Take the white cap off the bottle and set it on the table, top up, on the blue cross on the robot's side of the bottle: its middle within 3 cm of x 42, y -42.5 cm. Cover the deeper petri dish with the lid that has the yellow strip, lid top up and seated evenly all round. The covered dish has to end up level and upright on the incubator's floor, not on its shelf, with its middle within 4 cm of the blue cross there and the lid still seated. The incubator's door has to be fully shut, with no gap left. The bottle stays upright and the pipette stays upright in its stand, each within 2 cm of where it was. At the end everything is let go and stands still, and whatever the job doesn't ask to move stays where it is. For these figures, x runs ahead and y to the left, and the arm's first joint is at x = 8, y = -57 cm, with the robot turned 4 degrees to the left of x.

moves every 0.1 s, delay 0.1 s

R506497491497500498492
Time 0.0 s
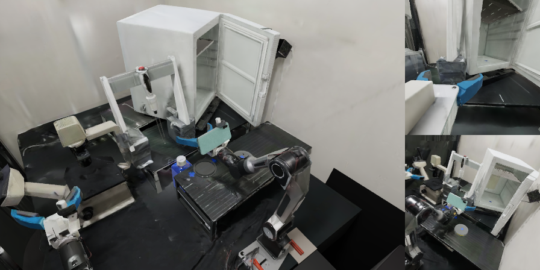C541 R487671456444498583583498556146

R511494482494500497492
R520489465491499494482
R526484453488498493485
R529489443487498493485
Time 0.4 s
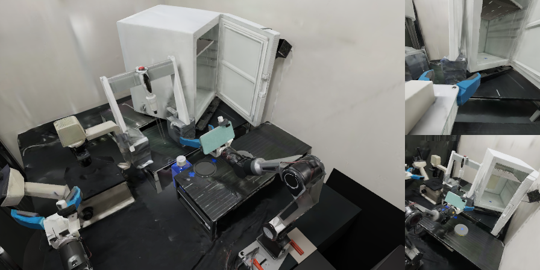C541 R493668448444508583583498556125

R530497438487497493491
R527507435490495493495
R526514435492494494500
R523519437494493496500
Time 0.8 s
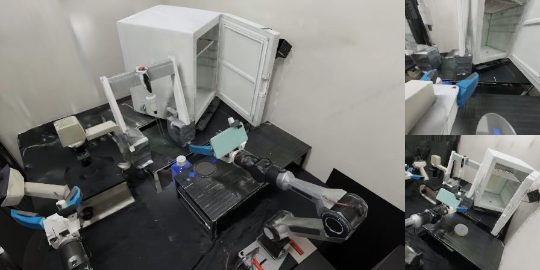C541 R501667430443520579581499559116

R520520440496493497500
R516518449497493498505
R514515457498493499505
R510510469499495499500
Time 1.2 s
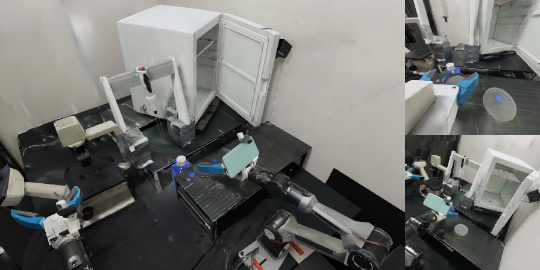C541 R508672409437525573575499566120

R508507477500496499500
R504504487
R502501493
R500499497
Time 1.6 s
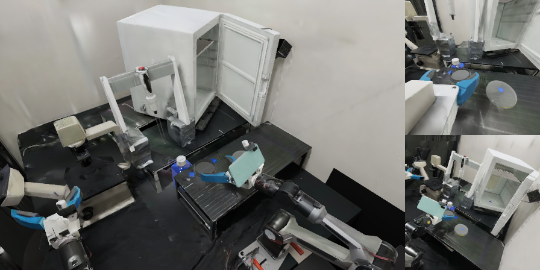C541 R510674404435527571573499568120

R500499498
R500498498
R500498498
R500498498
R500498498
R500498498
R500498498
R500498498
R500498499
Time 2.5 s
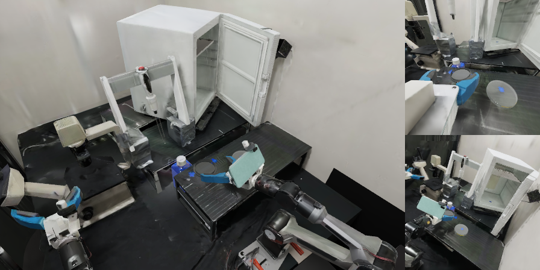C541 R510674404434526571573499568120

hold
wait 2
R495509505
R490517511
R484523516
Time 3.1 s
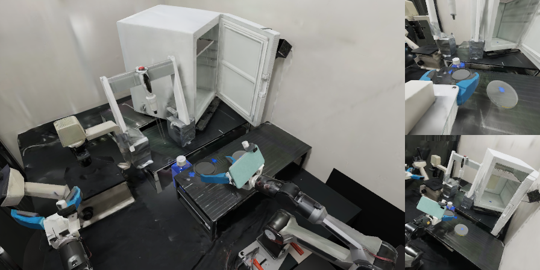C541 R509677404434527570573499568120

R481525518
R484519516501500502495
R487513513501500502495
R492505509501500502490
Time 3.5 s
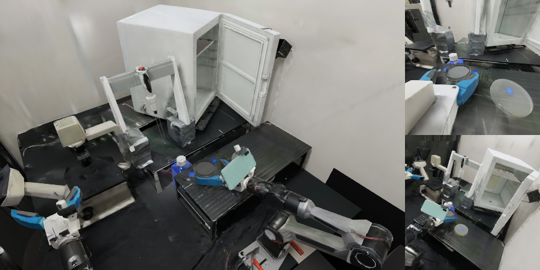C541 R505685409434527570573499568117

R495502505501500501490
R498502503500500500490
R499503502500500500490
R499503502499500500490
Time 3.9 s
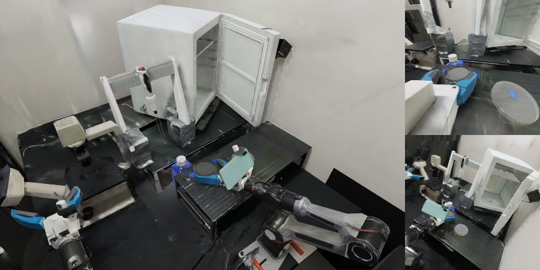C541 R503685410434525571573499569102

R499503502499500500490
R500503501499500500490
R500504502499500499490
R499493503499501499490
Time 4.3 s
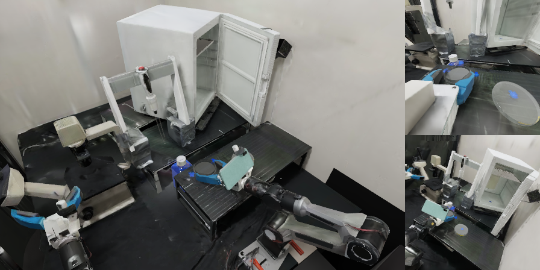C541 R503684410433525570572499569085

R499482504499501499490
R498471505499501499490
R497462506500501500495
R497466505500501501495
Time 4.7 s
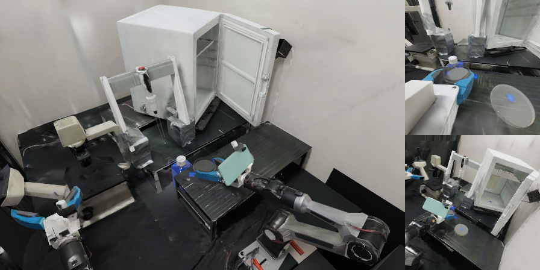C541 R502680411434528570573499568084

R497473503500500501495
R498485502500500501505
R498492501
R499494501
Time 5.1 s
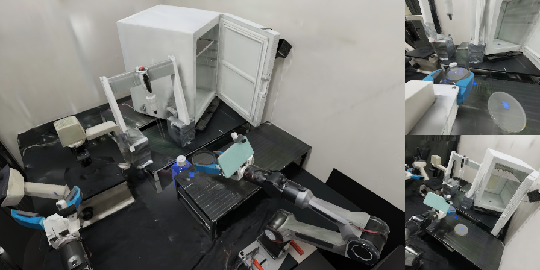C541 R502673412435527571573499568084

R499494501
R499494501
R498494501
R499494502
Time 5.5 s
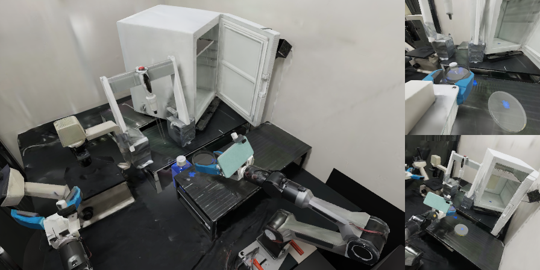C541 R502673412435528570573499568084

R499493502
R499493501
R499493501
R499494502
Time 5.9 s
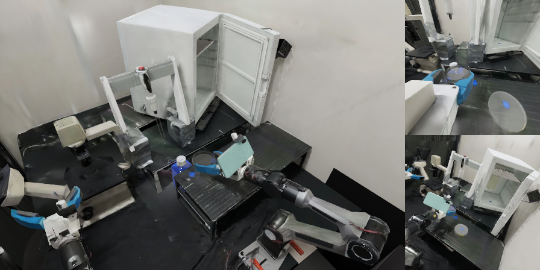C541 R502673411435528570573499568084

R499494502
R499494502
R502490515500504501500
R505486528500507501500
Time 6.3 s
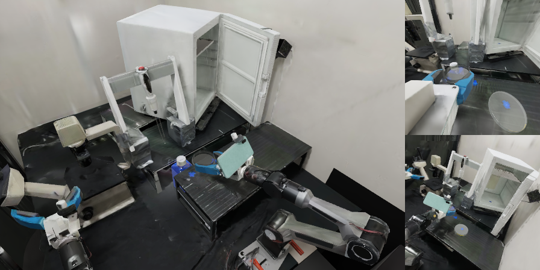C541 R502673412435528571573499568084

R511480547500512500500
R514478559500515500500
R516476567499516500500
R517475569499516501500
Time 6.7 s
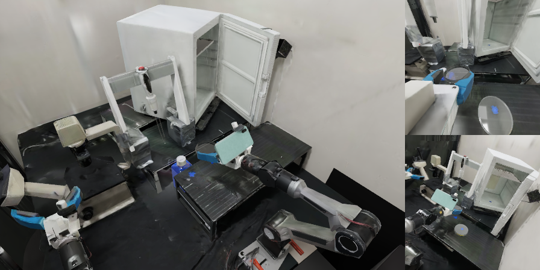C541 R506668428447530579583499556084

R517475569500515501500
R517477569500514500500
R514480570500510500500
R512480571500507501500
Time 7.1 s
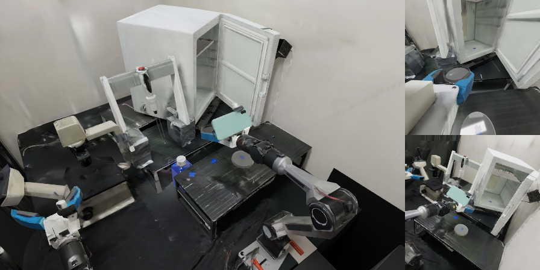C541 R510663448458532585590499545084

R508492556499503499500
R503497541499498500500
R499497529501495501500
R496494542503492502500
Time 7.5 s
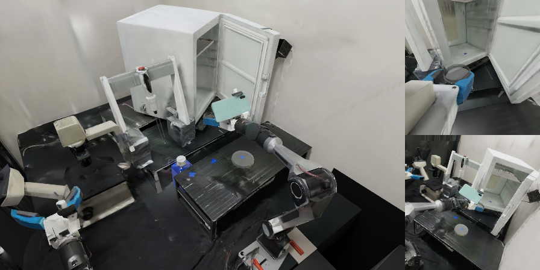C541 R513660465461533586591499541084

R490493557504487503500
R486495567505483503500
R477499564504482503500
R470501559504482503500
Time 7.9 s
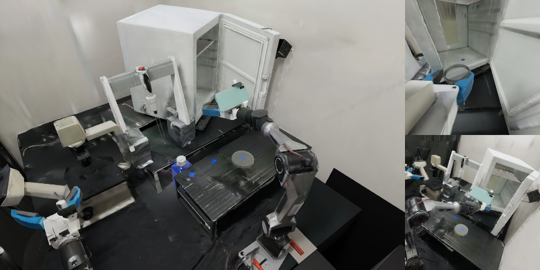C541 R511659484450529582585499552084

R462501551503484503500
R457501545502486503500
R460502539501490503500
R462503533500492502500
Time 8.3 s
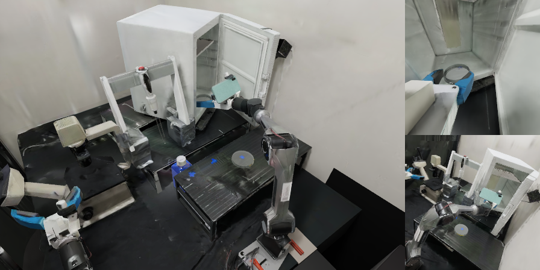C541 R500661503437525574576499565084

R467504523499495502500
R474504517499497501500
R485508509
R493511504
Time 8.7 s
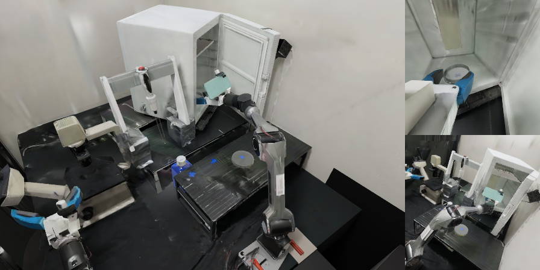C541 R490663511434525570573499569084

R497514500
R498515500
R500512501500500502520
R501507503500500502520
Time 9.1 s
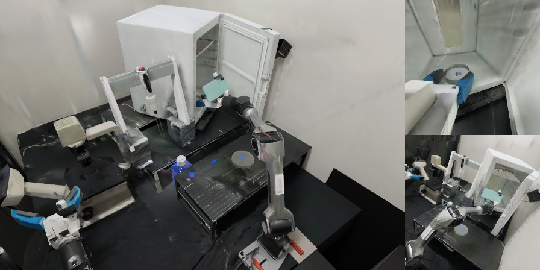C541 R489667511432524569572500570092

R501506502499500500511
R501506501
R500505501
R501506501
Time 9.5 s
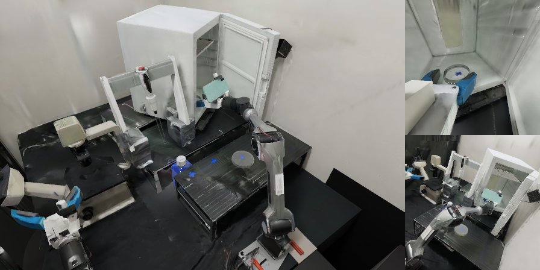C541 R489667511432524570572500570103

R501505502
R501505502
R501505501
R500505501
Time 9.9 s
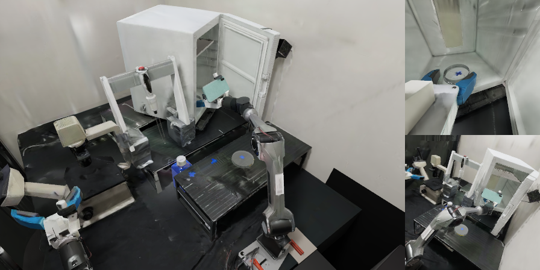C541 R489667511432524570572500570103

R500505501
R500506501
R501505502
R501506502
R501506501
R509500492
R518495484499502500500
R530491473498504499500
R539484468499506498500
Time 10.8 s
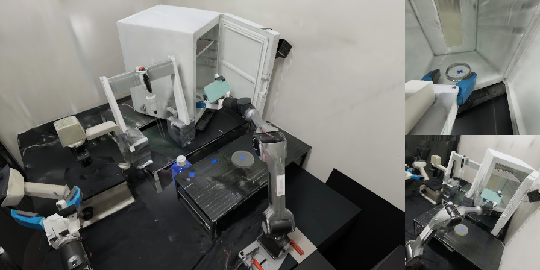C541 R491667507433526570572501569103

R548480461499510498500
R556477457499514498500
R558481451499517498500
R556485447498518498500
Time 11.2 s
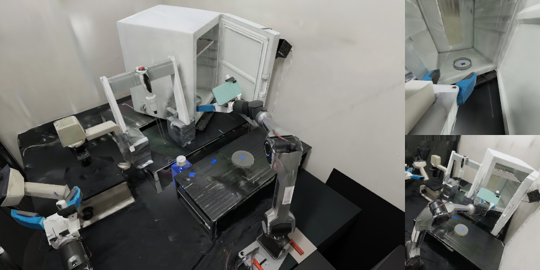C541 R507661490443530577580500560103

R551492442497517499507
R548497439497516499507
R546500437498516500508
R545501436498517500506
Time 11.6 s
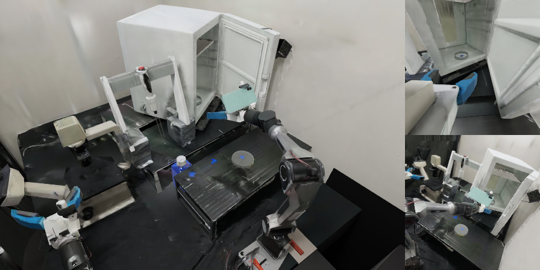C541 R520658471456533583588499547110

R544502436498517500507
R543503436498517500505
R538510436499514501505
R535517435500513502500
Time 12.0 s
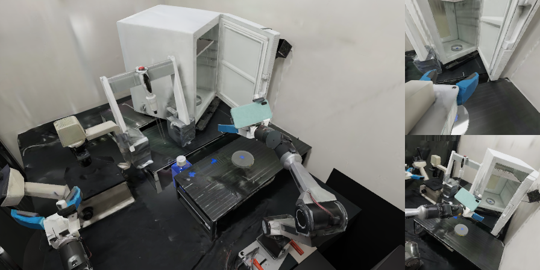C541 R536659446474535590596498528119

R526530436502508502500
R520538438503505502500
R515538448504502501500
R510533455505500501500
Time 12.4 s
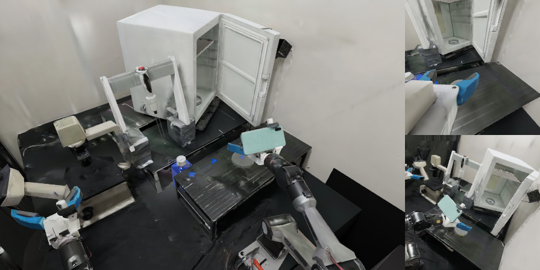C541 R543667426480531593598499522120

R506523468504499502500
R504517478503499501500
R502509489
R502504495
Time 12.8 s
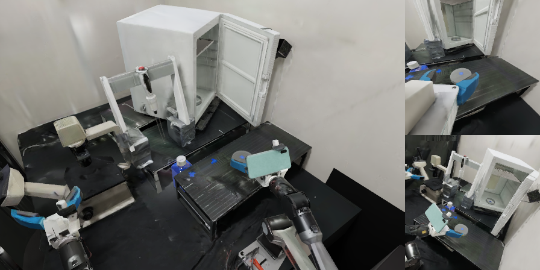C541 R545675415478526594597498523120

hold
hold
hold
hold
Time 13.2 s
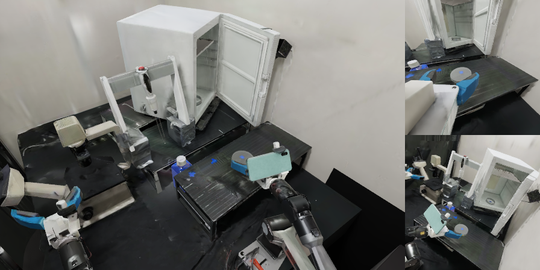C541 R545675415478525594597499523120

R499508508
R497516515499501501500
R496520521
R495521524
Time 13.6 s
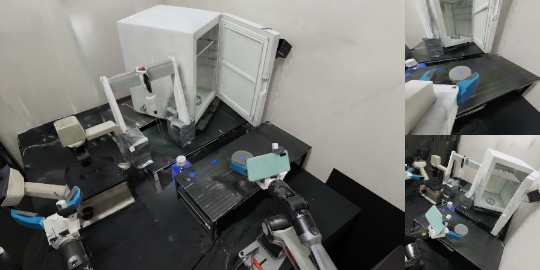C541 R545681418479527594597499522120

R496515521502501500495
R497510517502501500495
R499504511502501500490
R501502507501501500490
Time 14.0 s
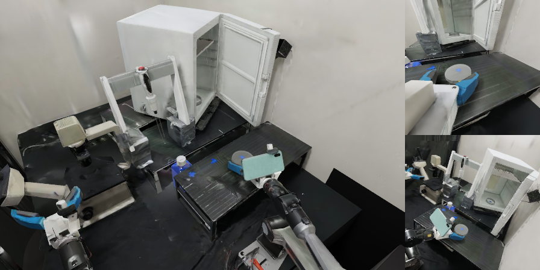C541 R543685422478526594597499523114

R502503504500501500490
R502503503499501500490
R502503502499501500490
R502504502499501500490
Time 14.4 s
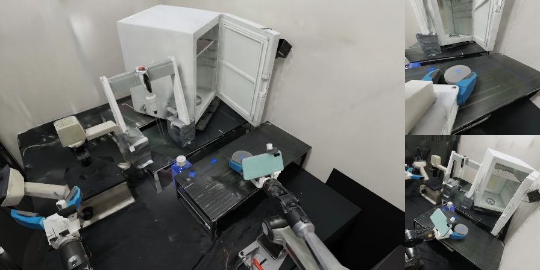C541 R543685423478525594597500523097

R502504502499501499490
R502504502499501499490
R502493503499501499490
R502483504499501499490
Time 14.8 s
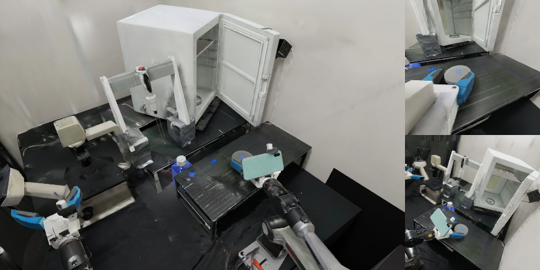C541 R543684423478525594597500523084

R502472506499501499490
R501463507500501500495
R501467507500501500495
R501475506499501500495
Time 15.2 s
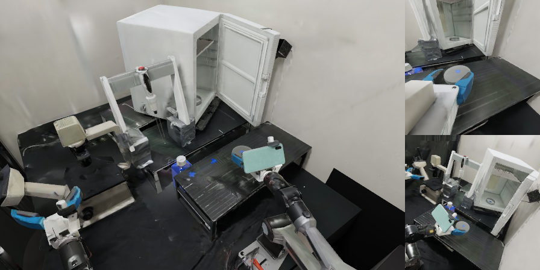C541 R543676424479525594598500522082

R501488504499501499505
R501495503
R501498502
R500498502
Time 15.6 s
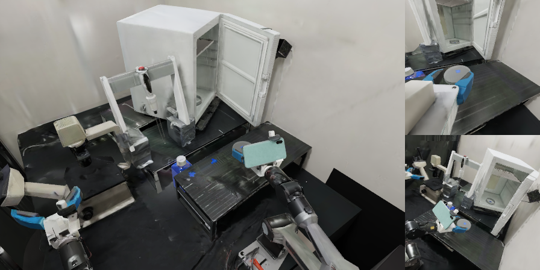C541 R543672425479525594598499522082

R500497502
R500497503
R499496503
R499496502
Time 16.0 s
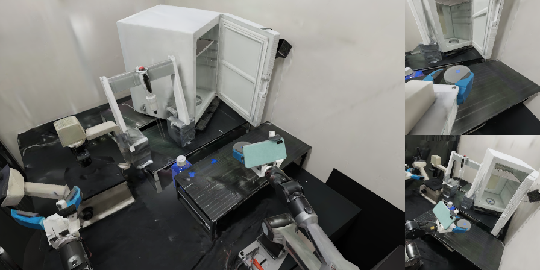C541 R544672425480526594598499521082

R499496502
R499496502
R499496503
R499496503
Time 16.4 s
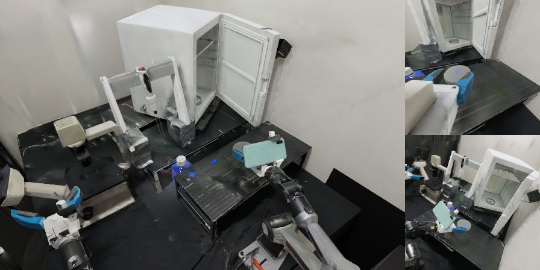C541 R543672425480526594598499521082

R499497502
R499497502
R499497502
R494491512500499500500
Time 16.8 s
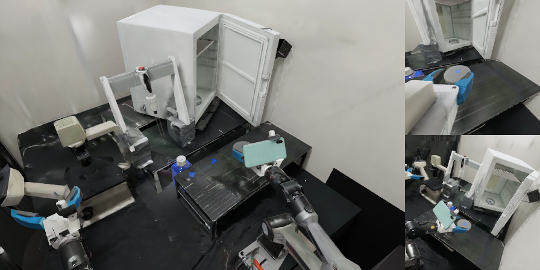C541 R543672425480526594598499521082

R489486522
R481476537500497500500
R475467548500497501500
R472462554501496501500
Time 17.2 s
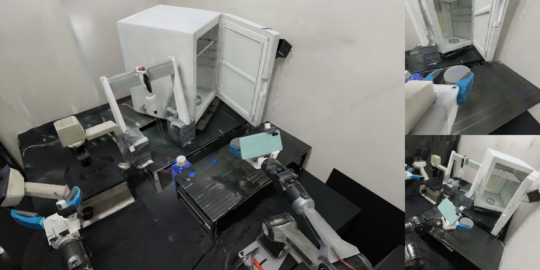C541 R539668435478530593597499523082

R471462556501496501500
R470465556501496500500
R470468556501495500500
R470475554501493500500
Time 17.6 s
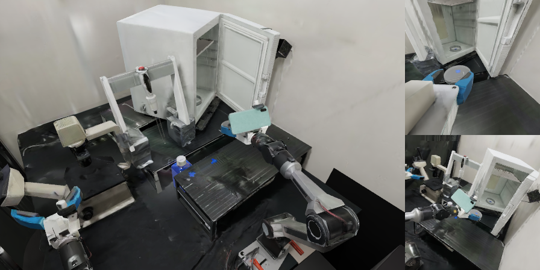C541 R531660451475532591596499527082

R479483539501493501500
R479485541502492501500
R476490545502488501500
R481494536502490500500
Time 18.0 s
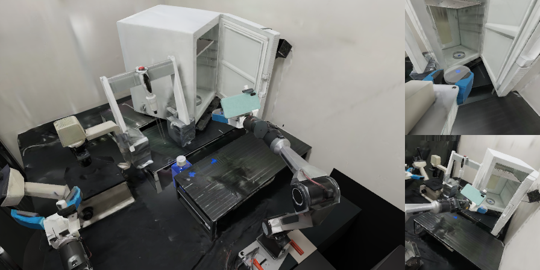C541 R520654468464531588593500538082

R478496539503487500500
R472497545503484502500
R467498554504480502500
R463500553504481503500
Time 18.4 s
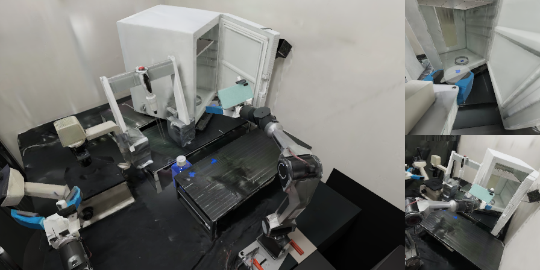C541 R513654480452529583587499550082

R461501549503483503500
R459501544502486502500
R458500542502488502500
R461501535501491502500
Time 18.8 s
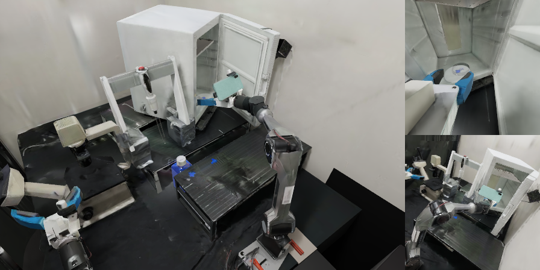C541 R502656499439526575577499563082

R462504529500492502500
R470504521500495501500
R478503515
R487503508
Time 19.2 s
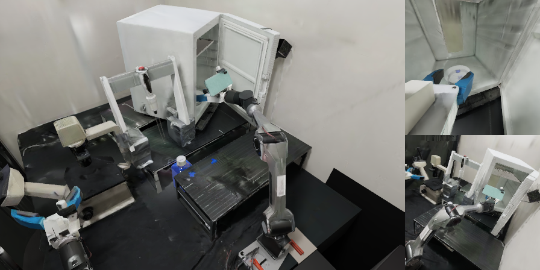C541 R491658509433525570572500569082

R494502503
R498504501
R500506501
R500510501
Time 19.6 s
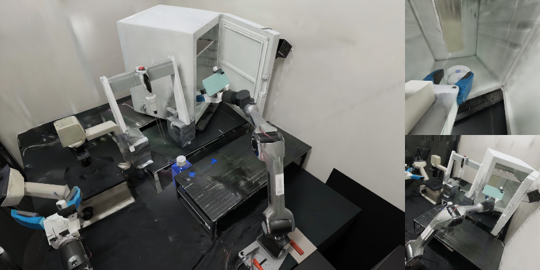C541 R488660510432525569571500570082

R500512501
R501510502
R501509502
R501508500
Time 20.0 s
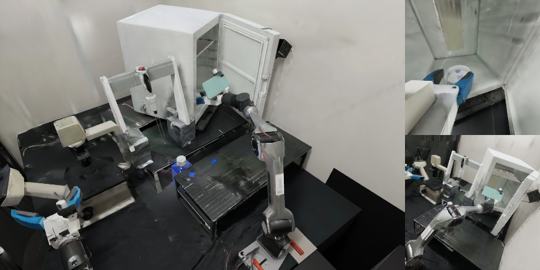C541 R488662511432524569571499570082

R501507500
R501507500
R501507500
R501507500
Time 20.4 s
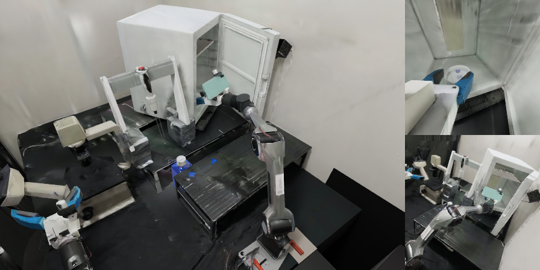C541 R488663511432524570571499570082

R501507500
R501504500
R501503500
R501504500
R501503500
R501503501
R501503500
R501503500
R501503500
R501503500
R501503500
R501503500499500501522
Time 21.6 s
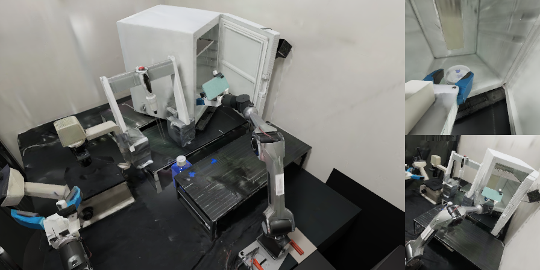C541 R488664510432524569571500570082

R501503500499500500522
R501501500500500500513
hold
hold
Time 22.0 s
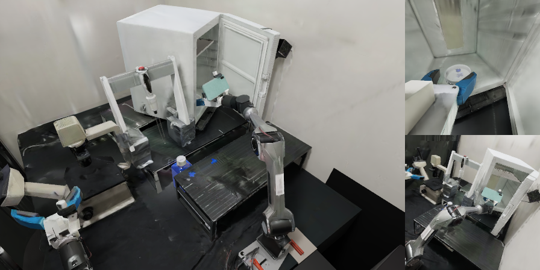C541 R488665510432525569572501570103

hold
R501498501
R500498501
hold
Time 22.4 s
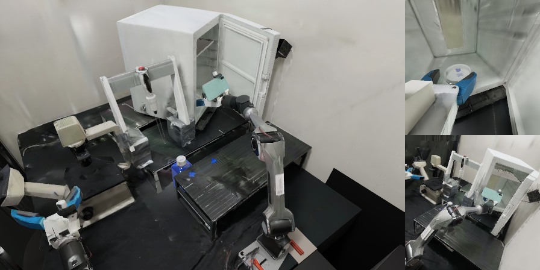C541 R488665510432525569571500570103

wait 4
R508494492499501500500
R516490484
R527484474499504499500
R535477468500505499500
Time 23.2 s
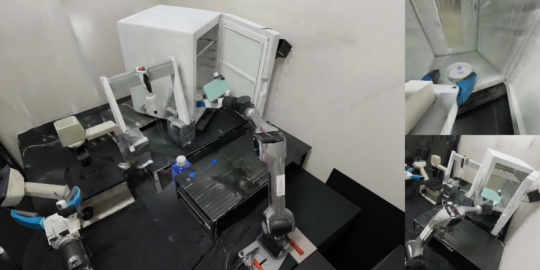C541 R491665506433527569572502569103

R543474462500509498492
R550475459499513498492
R556480457498516497482
R560485455497517497485
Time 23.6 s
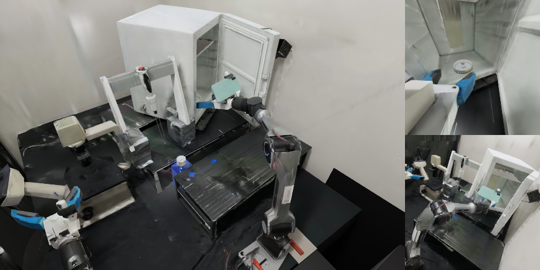C541 R503658494440529575578501562092

R562493456497518498471
R564498456498519498478
R564502457498520498467
R565503457498520498476
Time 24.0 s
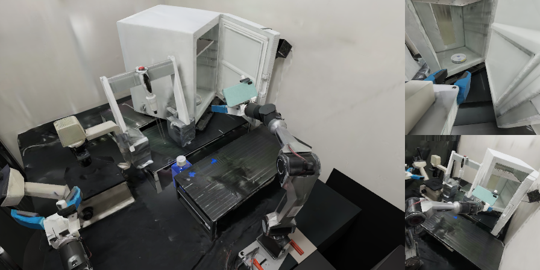C541 R522655478456533584588500547055

R566503458498521499466
R567504459498521499476
R571503471498521499480
R575502482498521499490
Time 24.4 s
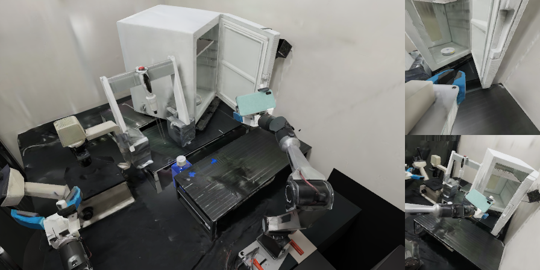C541 R542656464476536590596500526012

R576501499499518500492
R573503510499514500500
R565502521499509499500
R557501530500505499500
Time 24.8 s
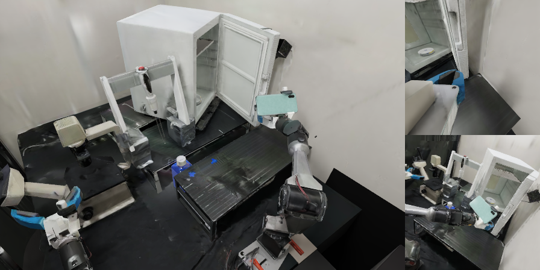C541 R570656464496537593600500504000

R541500540500500500500
R528500546500496500500
R507500545500494500500
R493500541500493499500
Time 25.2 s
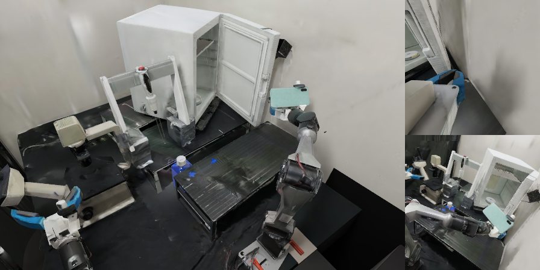C541 R582657479495537593600500505000

R488500531500494500500
R485500524500495500500
R490500513500497500500
R494500506
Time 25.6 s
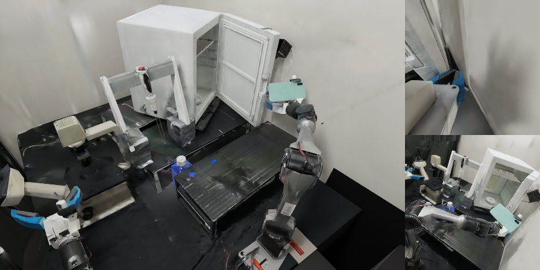C541 R579657487491537592600500510000

R498500502
hold
hold
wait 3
R490499495500497500500
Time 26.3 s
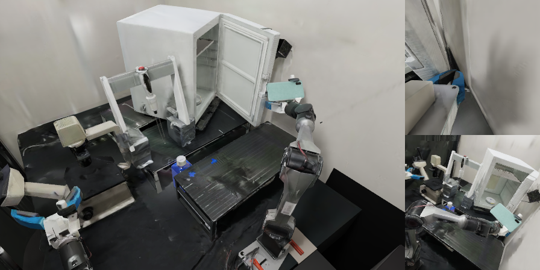C541 R578657488490537592599500511000

R480499489500495500500
R469500482499493500500
R460500476499490500500
R453499474500488500500
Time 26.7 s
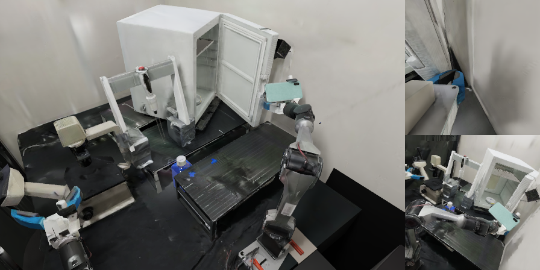C541 R573657485487537592599500514000

R452499474500488499500
R448499475500487500500
R446500475500487500500
R443500477500485500500
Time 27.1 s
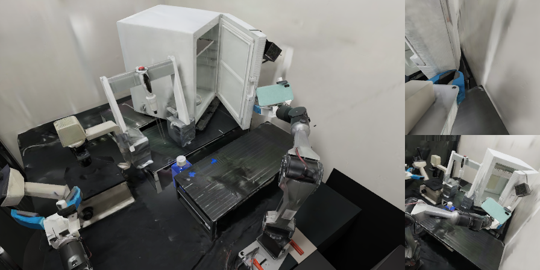C541 R560657479477537590597500525000

R440500479500484500500
R439500482499483500500
R439500484499483500500
R440500488499483500500
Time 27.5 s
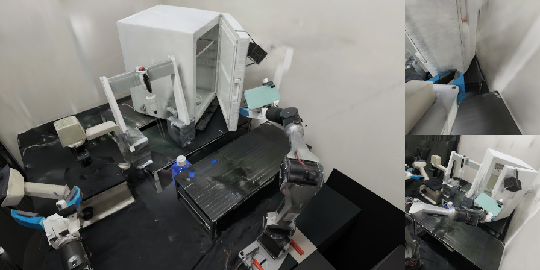C541 R542657475463537585592500540000

R442500492500483500500
R444502496500483500500
R446502498499484500500
R453502499499487500500
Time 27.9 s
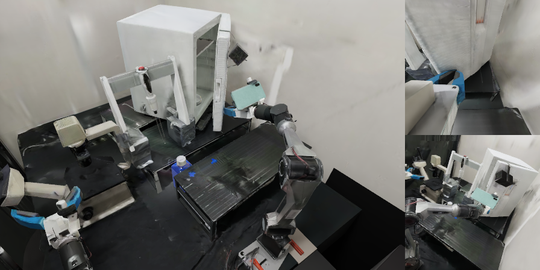C541 R524656474449537578583499555000

R458502499499489501500
R468502499499492500500
R475502499499494500500
R478501499499495500500
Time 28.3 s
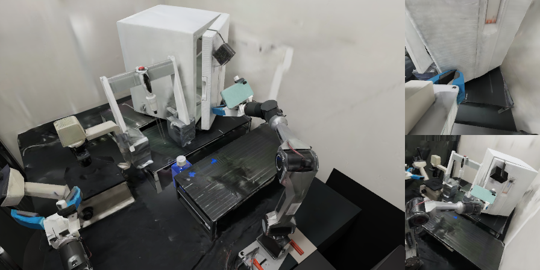C541 R511657475440537571576499565000

R480502499499495500500
R482502500499496500500
R483503500499496500500
R488503499
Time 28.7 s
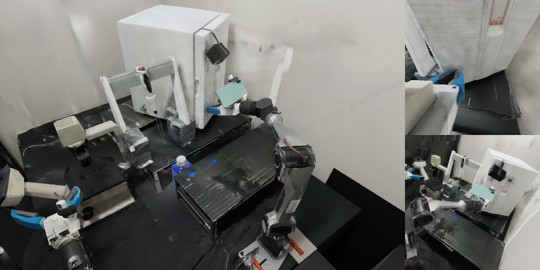C541 R506657476438537569574499567000

R490502498
R490502497
R489502496
R489502496498498502500
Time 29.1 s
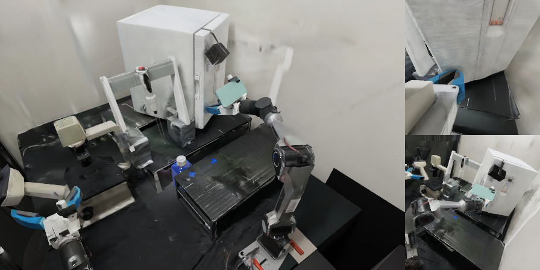C541 R506657476438537569574498567000

R489502496498498502500
R489502496498498501500
R489502496498498501500
R489502496498498502500
R489502495498498502500
R489502495499498501500
R489502495499498502500
R489502496498498502500
R500501488498499501514
R510500481498500502508
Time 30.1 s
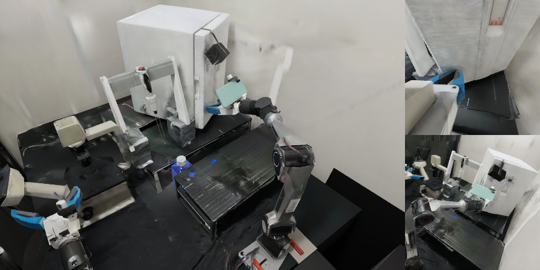C541 R506657476438537569574498567002

R522501463498502501515
R532499448498504500510
R520503438497504497520
R502509433496502496515
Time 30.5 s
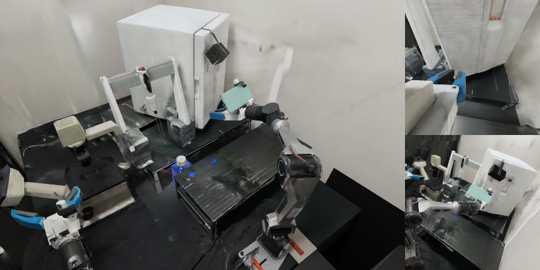C541 R512657465440539570576500565022

R480518433494498495517
R469522437494496495511
R464523441494496494516
R464522443494496494511
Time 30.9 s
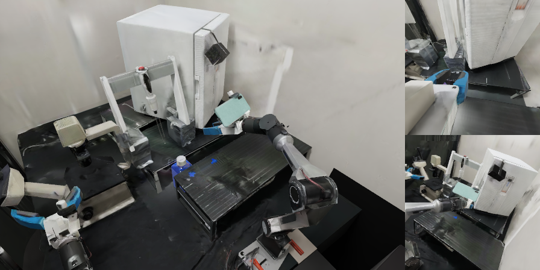C541 R502662440439547564572500569048

R466521446494496494515
R468520449495496494510
R473517457496497495511
R477514464497497496507
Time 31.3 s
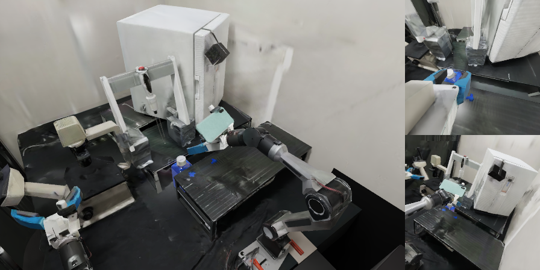C541 R490669423438556556567500574063

R484509475499499498506
R489506483500499499500
R496503493
hold
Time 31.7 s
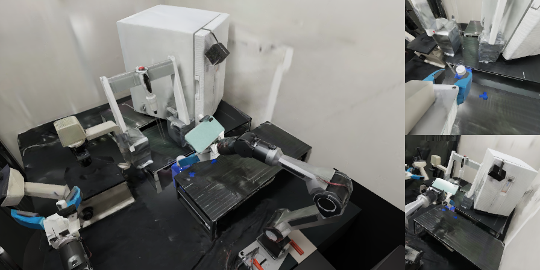C541 R484672413439559552565500576070

R502500502
R502500502
R502500502
R502500502
R502500502
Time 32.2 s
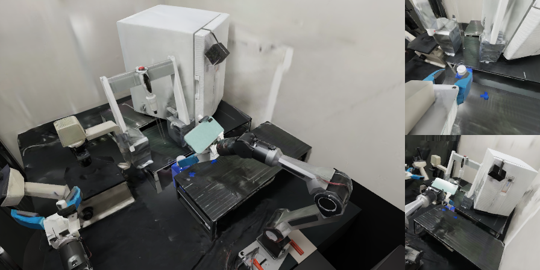C541 R484672413439559552565500576071

R502500502
R502500502
R502500502
R502500502
R502500502
R502499502
R501498501
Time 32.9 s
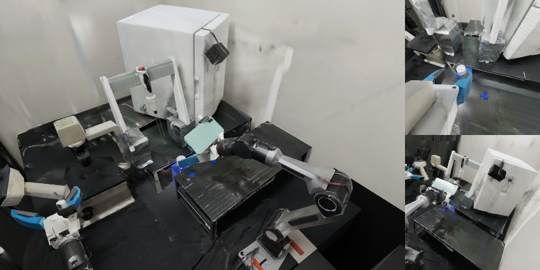C541 R484673413439559553565500576071

R501498501
R501498501
R494505507
R488513512
R483521517
R480527519500501499500
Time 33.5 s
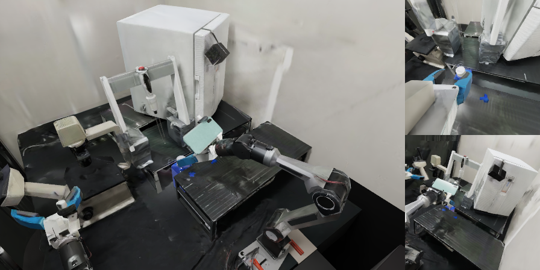C541 R481675416438558553565499576071

R483525518
R485520515
R491512510500501500460
R496508505500501500460
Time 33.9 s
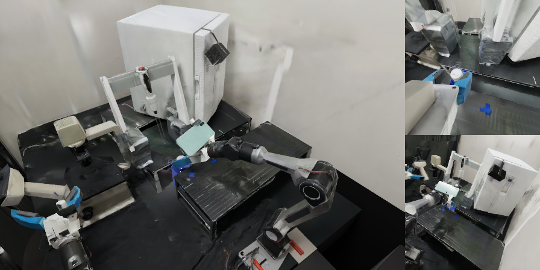C541 R476682421439559554566499575056

R499505502500500500469
R500504501500500500488
R501504501500500499488
R501504501499500499488
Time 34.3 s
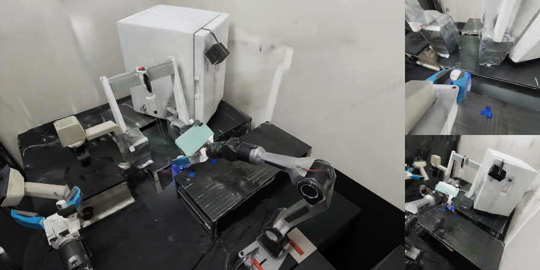C541 R475682421439558554566499575037

R501497501
R501490501
R501482501
R501478501
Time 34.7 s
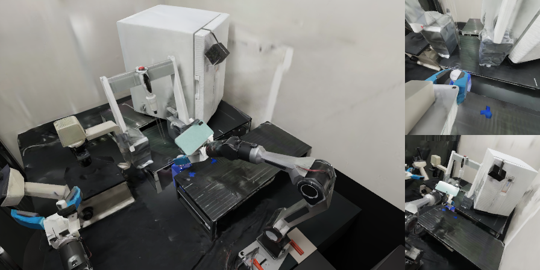C541 R475680421439559553566499576037

R501480501
R501483501
R501489501
R501495501
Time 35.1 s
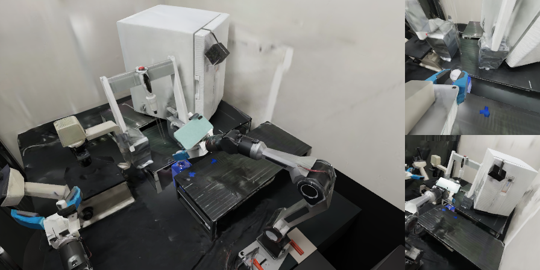C541 R475675421439559553566499576037

R502497501
R502498500
R502498501
R501498501
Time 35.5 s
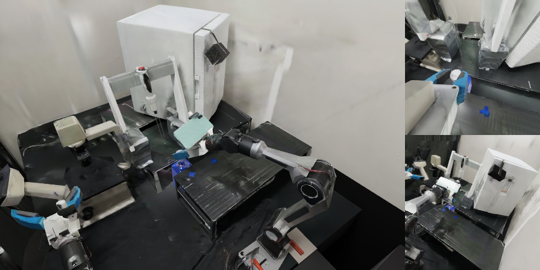C541 R475674421439559553566499576037

R501498501
R502498501
R501498501
R501498501
R501498501
R501498501
R502498501
R510498490
R519499479500499500490
R528506466500497500490
R533513459500496500490
R526523466500497499490
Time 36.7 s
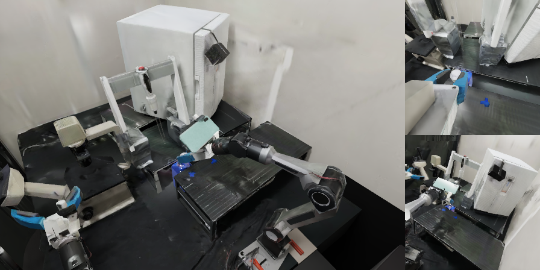C541 R483674413438558553564499576037

R518528476
R509525488
R504518496
R500507500501499502521
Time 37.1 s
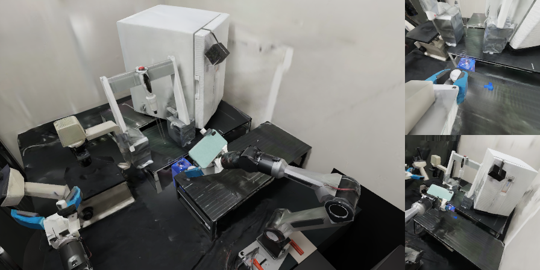C541 R488683406438560551563499578037

R498501501501499502521
R499500500501499501514
hold
hold
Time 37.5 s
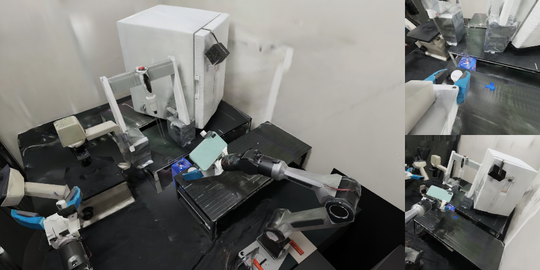C541 R487684406437559550562500579057

hold
hold
hold
R501499502
R501499501
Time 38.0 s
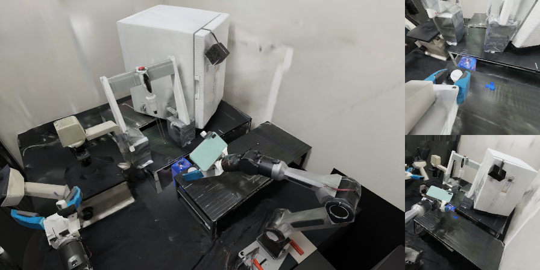C541 R487684406437559550562500578057

R500499501
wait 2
R502490498500500500509
R505481496500500500509
R511470491500500500525
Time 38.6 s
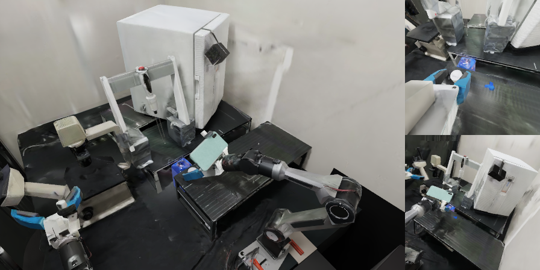C541 R488682406437559551562499578065

R516463487500499500522
R518466486500499499526
R517471486499500499517
R514480488499500498514
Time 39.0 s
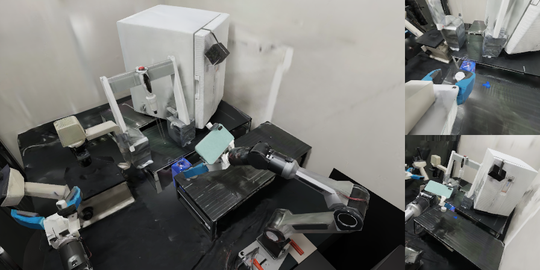C541 R492670403436557551562499578102

R511486490499500498508
R507492494
R504497496
R502499497
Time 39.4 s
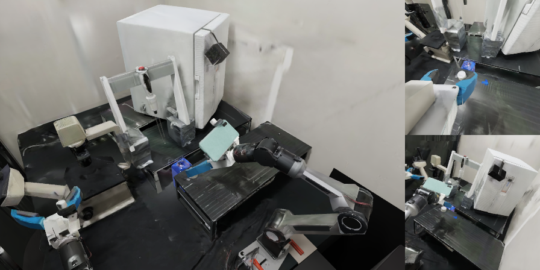C541 R495667401437558551562499578109

R501499497
R501499498
R501499498
R501498498
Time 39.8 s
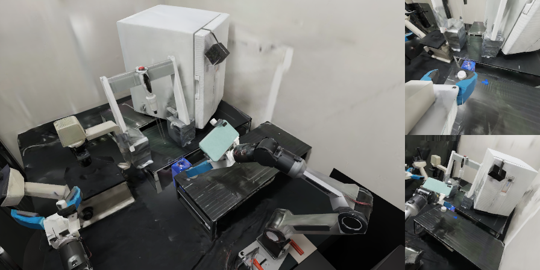C541 R495667401437558551562499578109

R501498498
R501499498
R501499498
R501499498
R501499498
R501499498
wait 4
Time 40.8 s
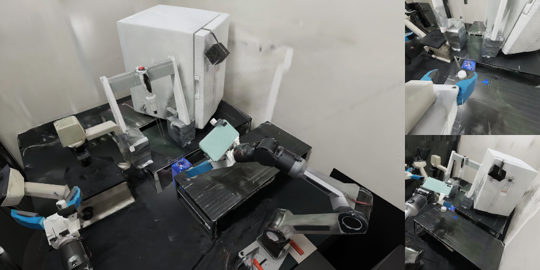C541 R495667400437559551562499578109

hold
hold
hold
hold
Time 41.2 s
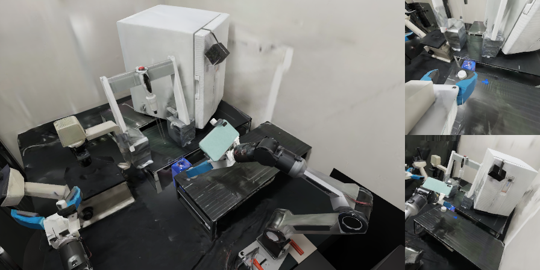C541 R495667400437559551562499578109

hold
hold
hold
hold
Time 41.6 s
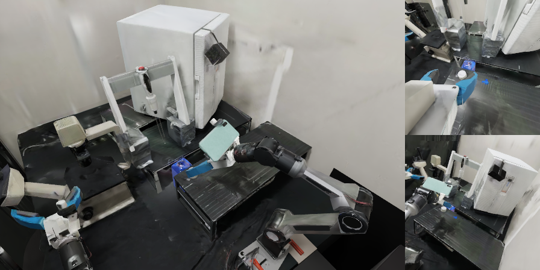C541 R495667400437559551562499578109

hold
hold
hold
hold
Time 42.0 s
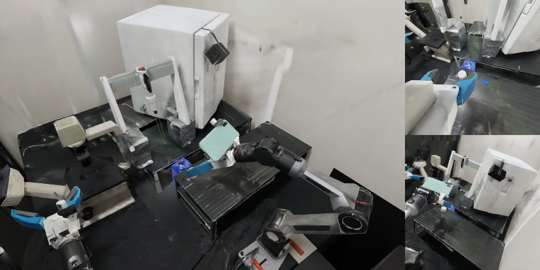C541 R495667400437559551562499578109

done
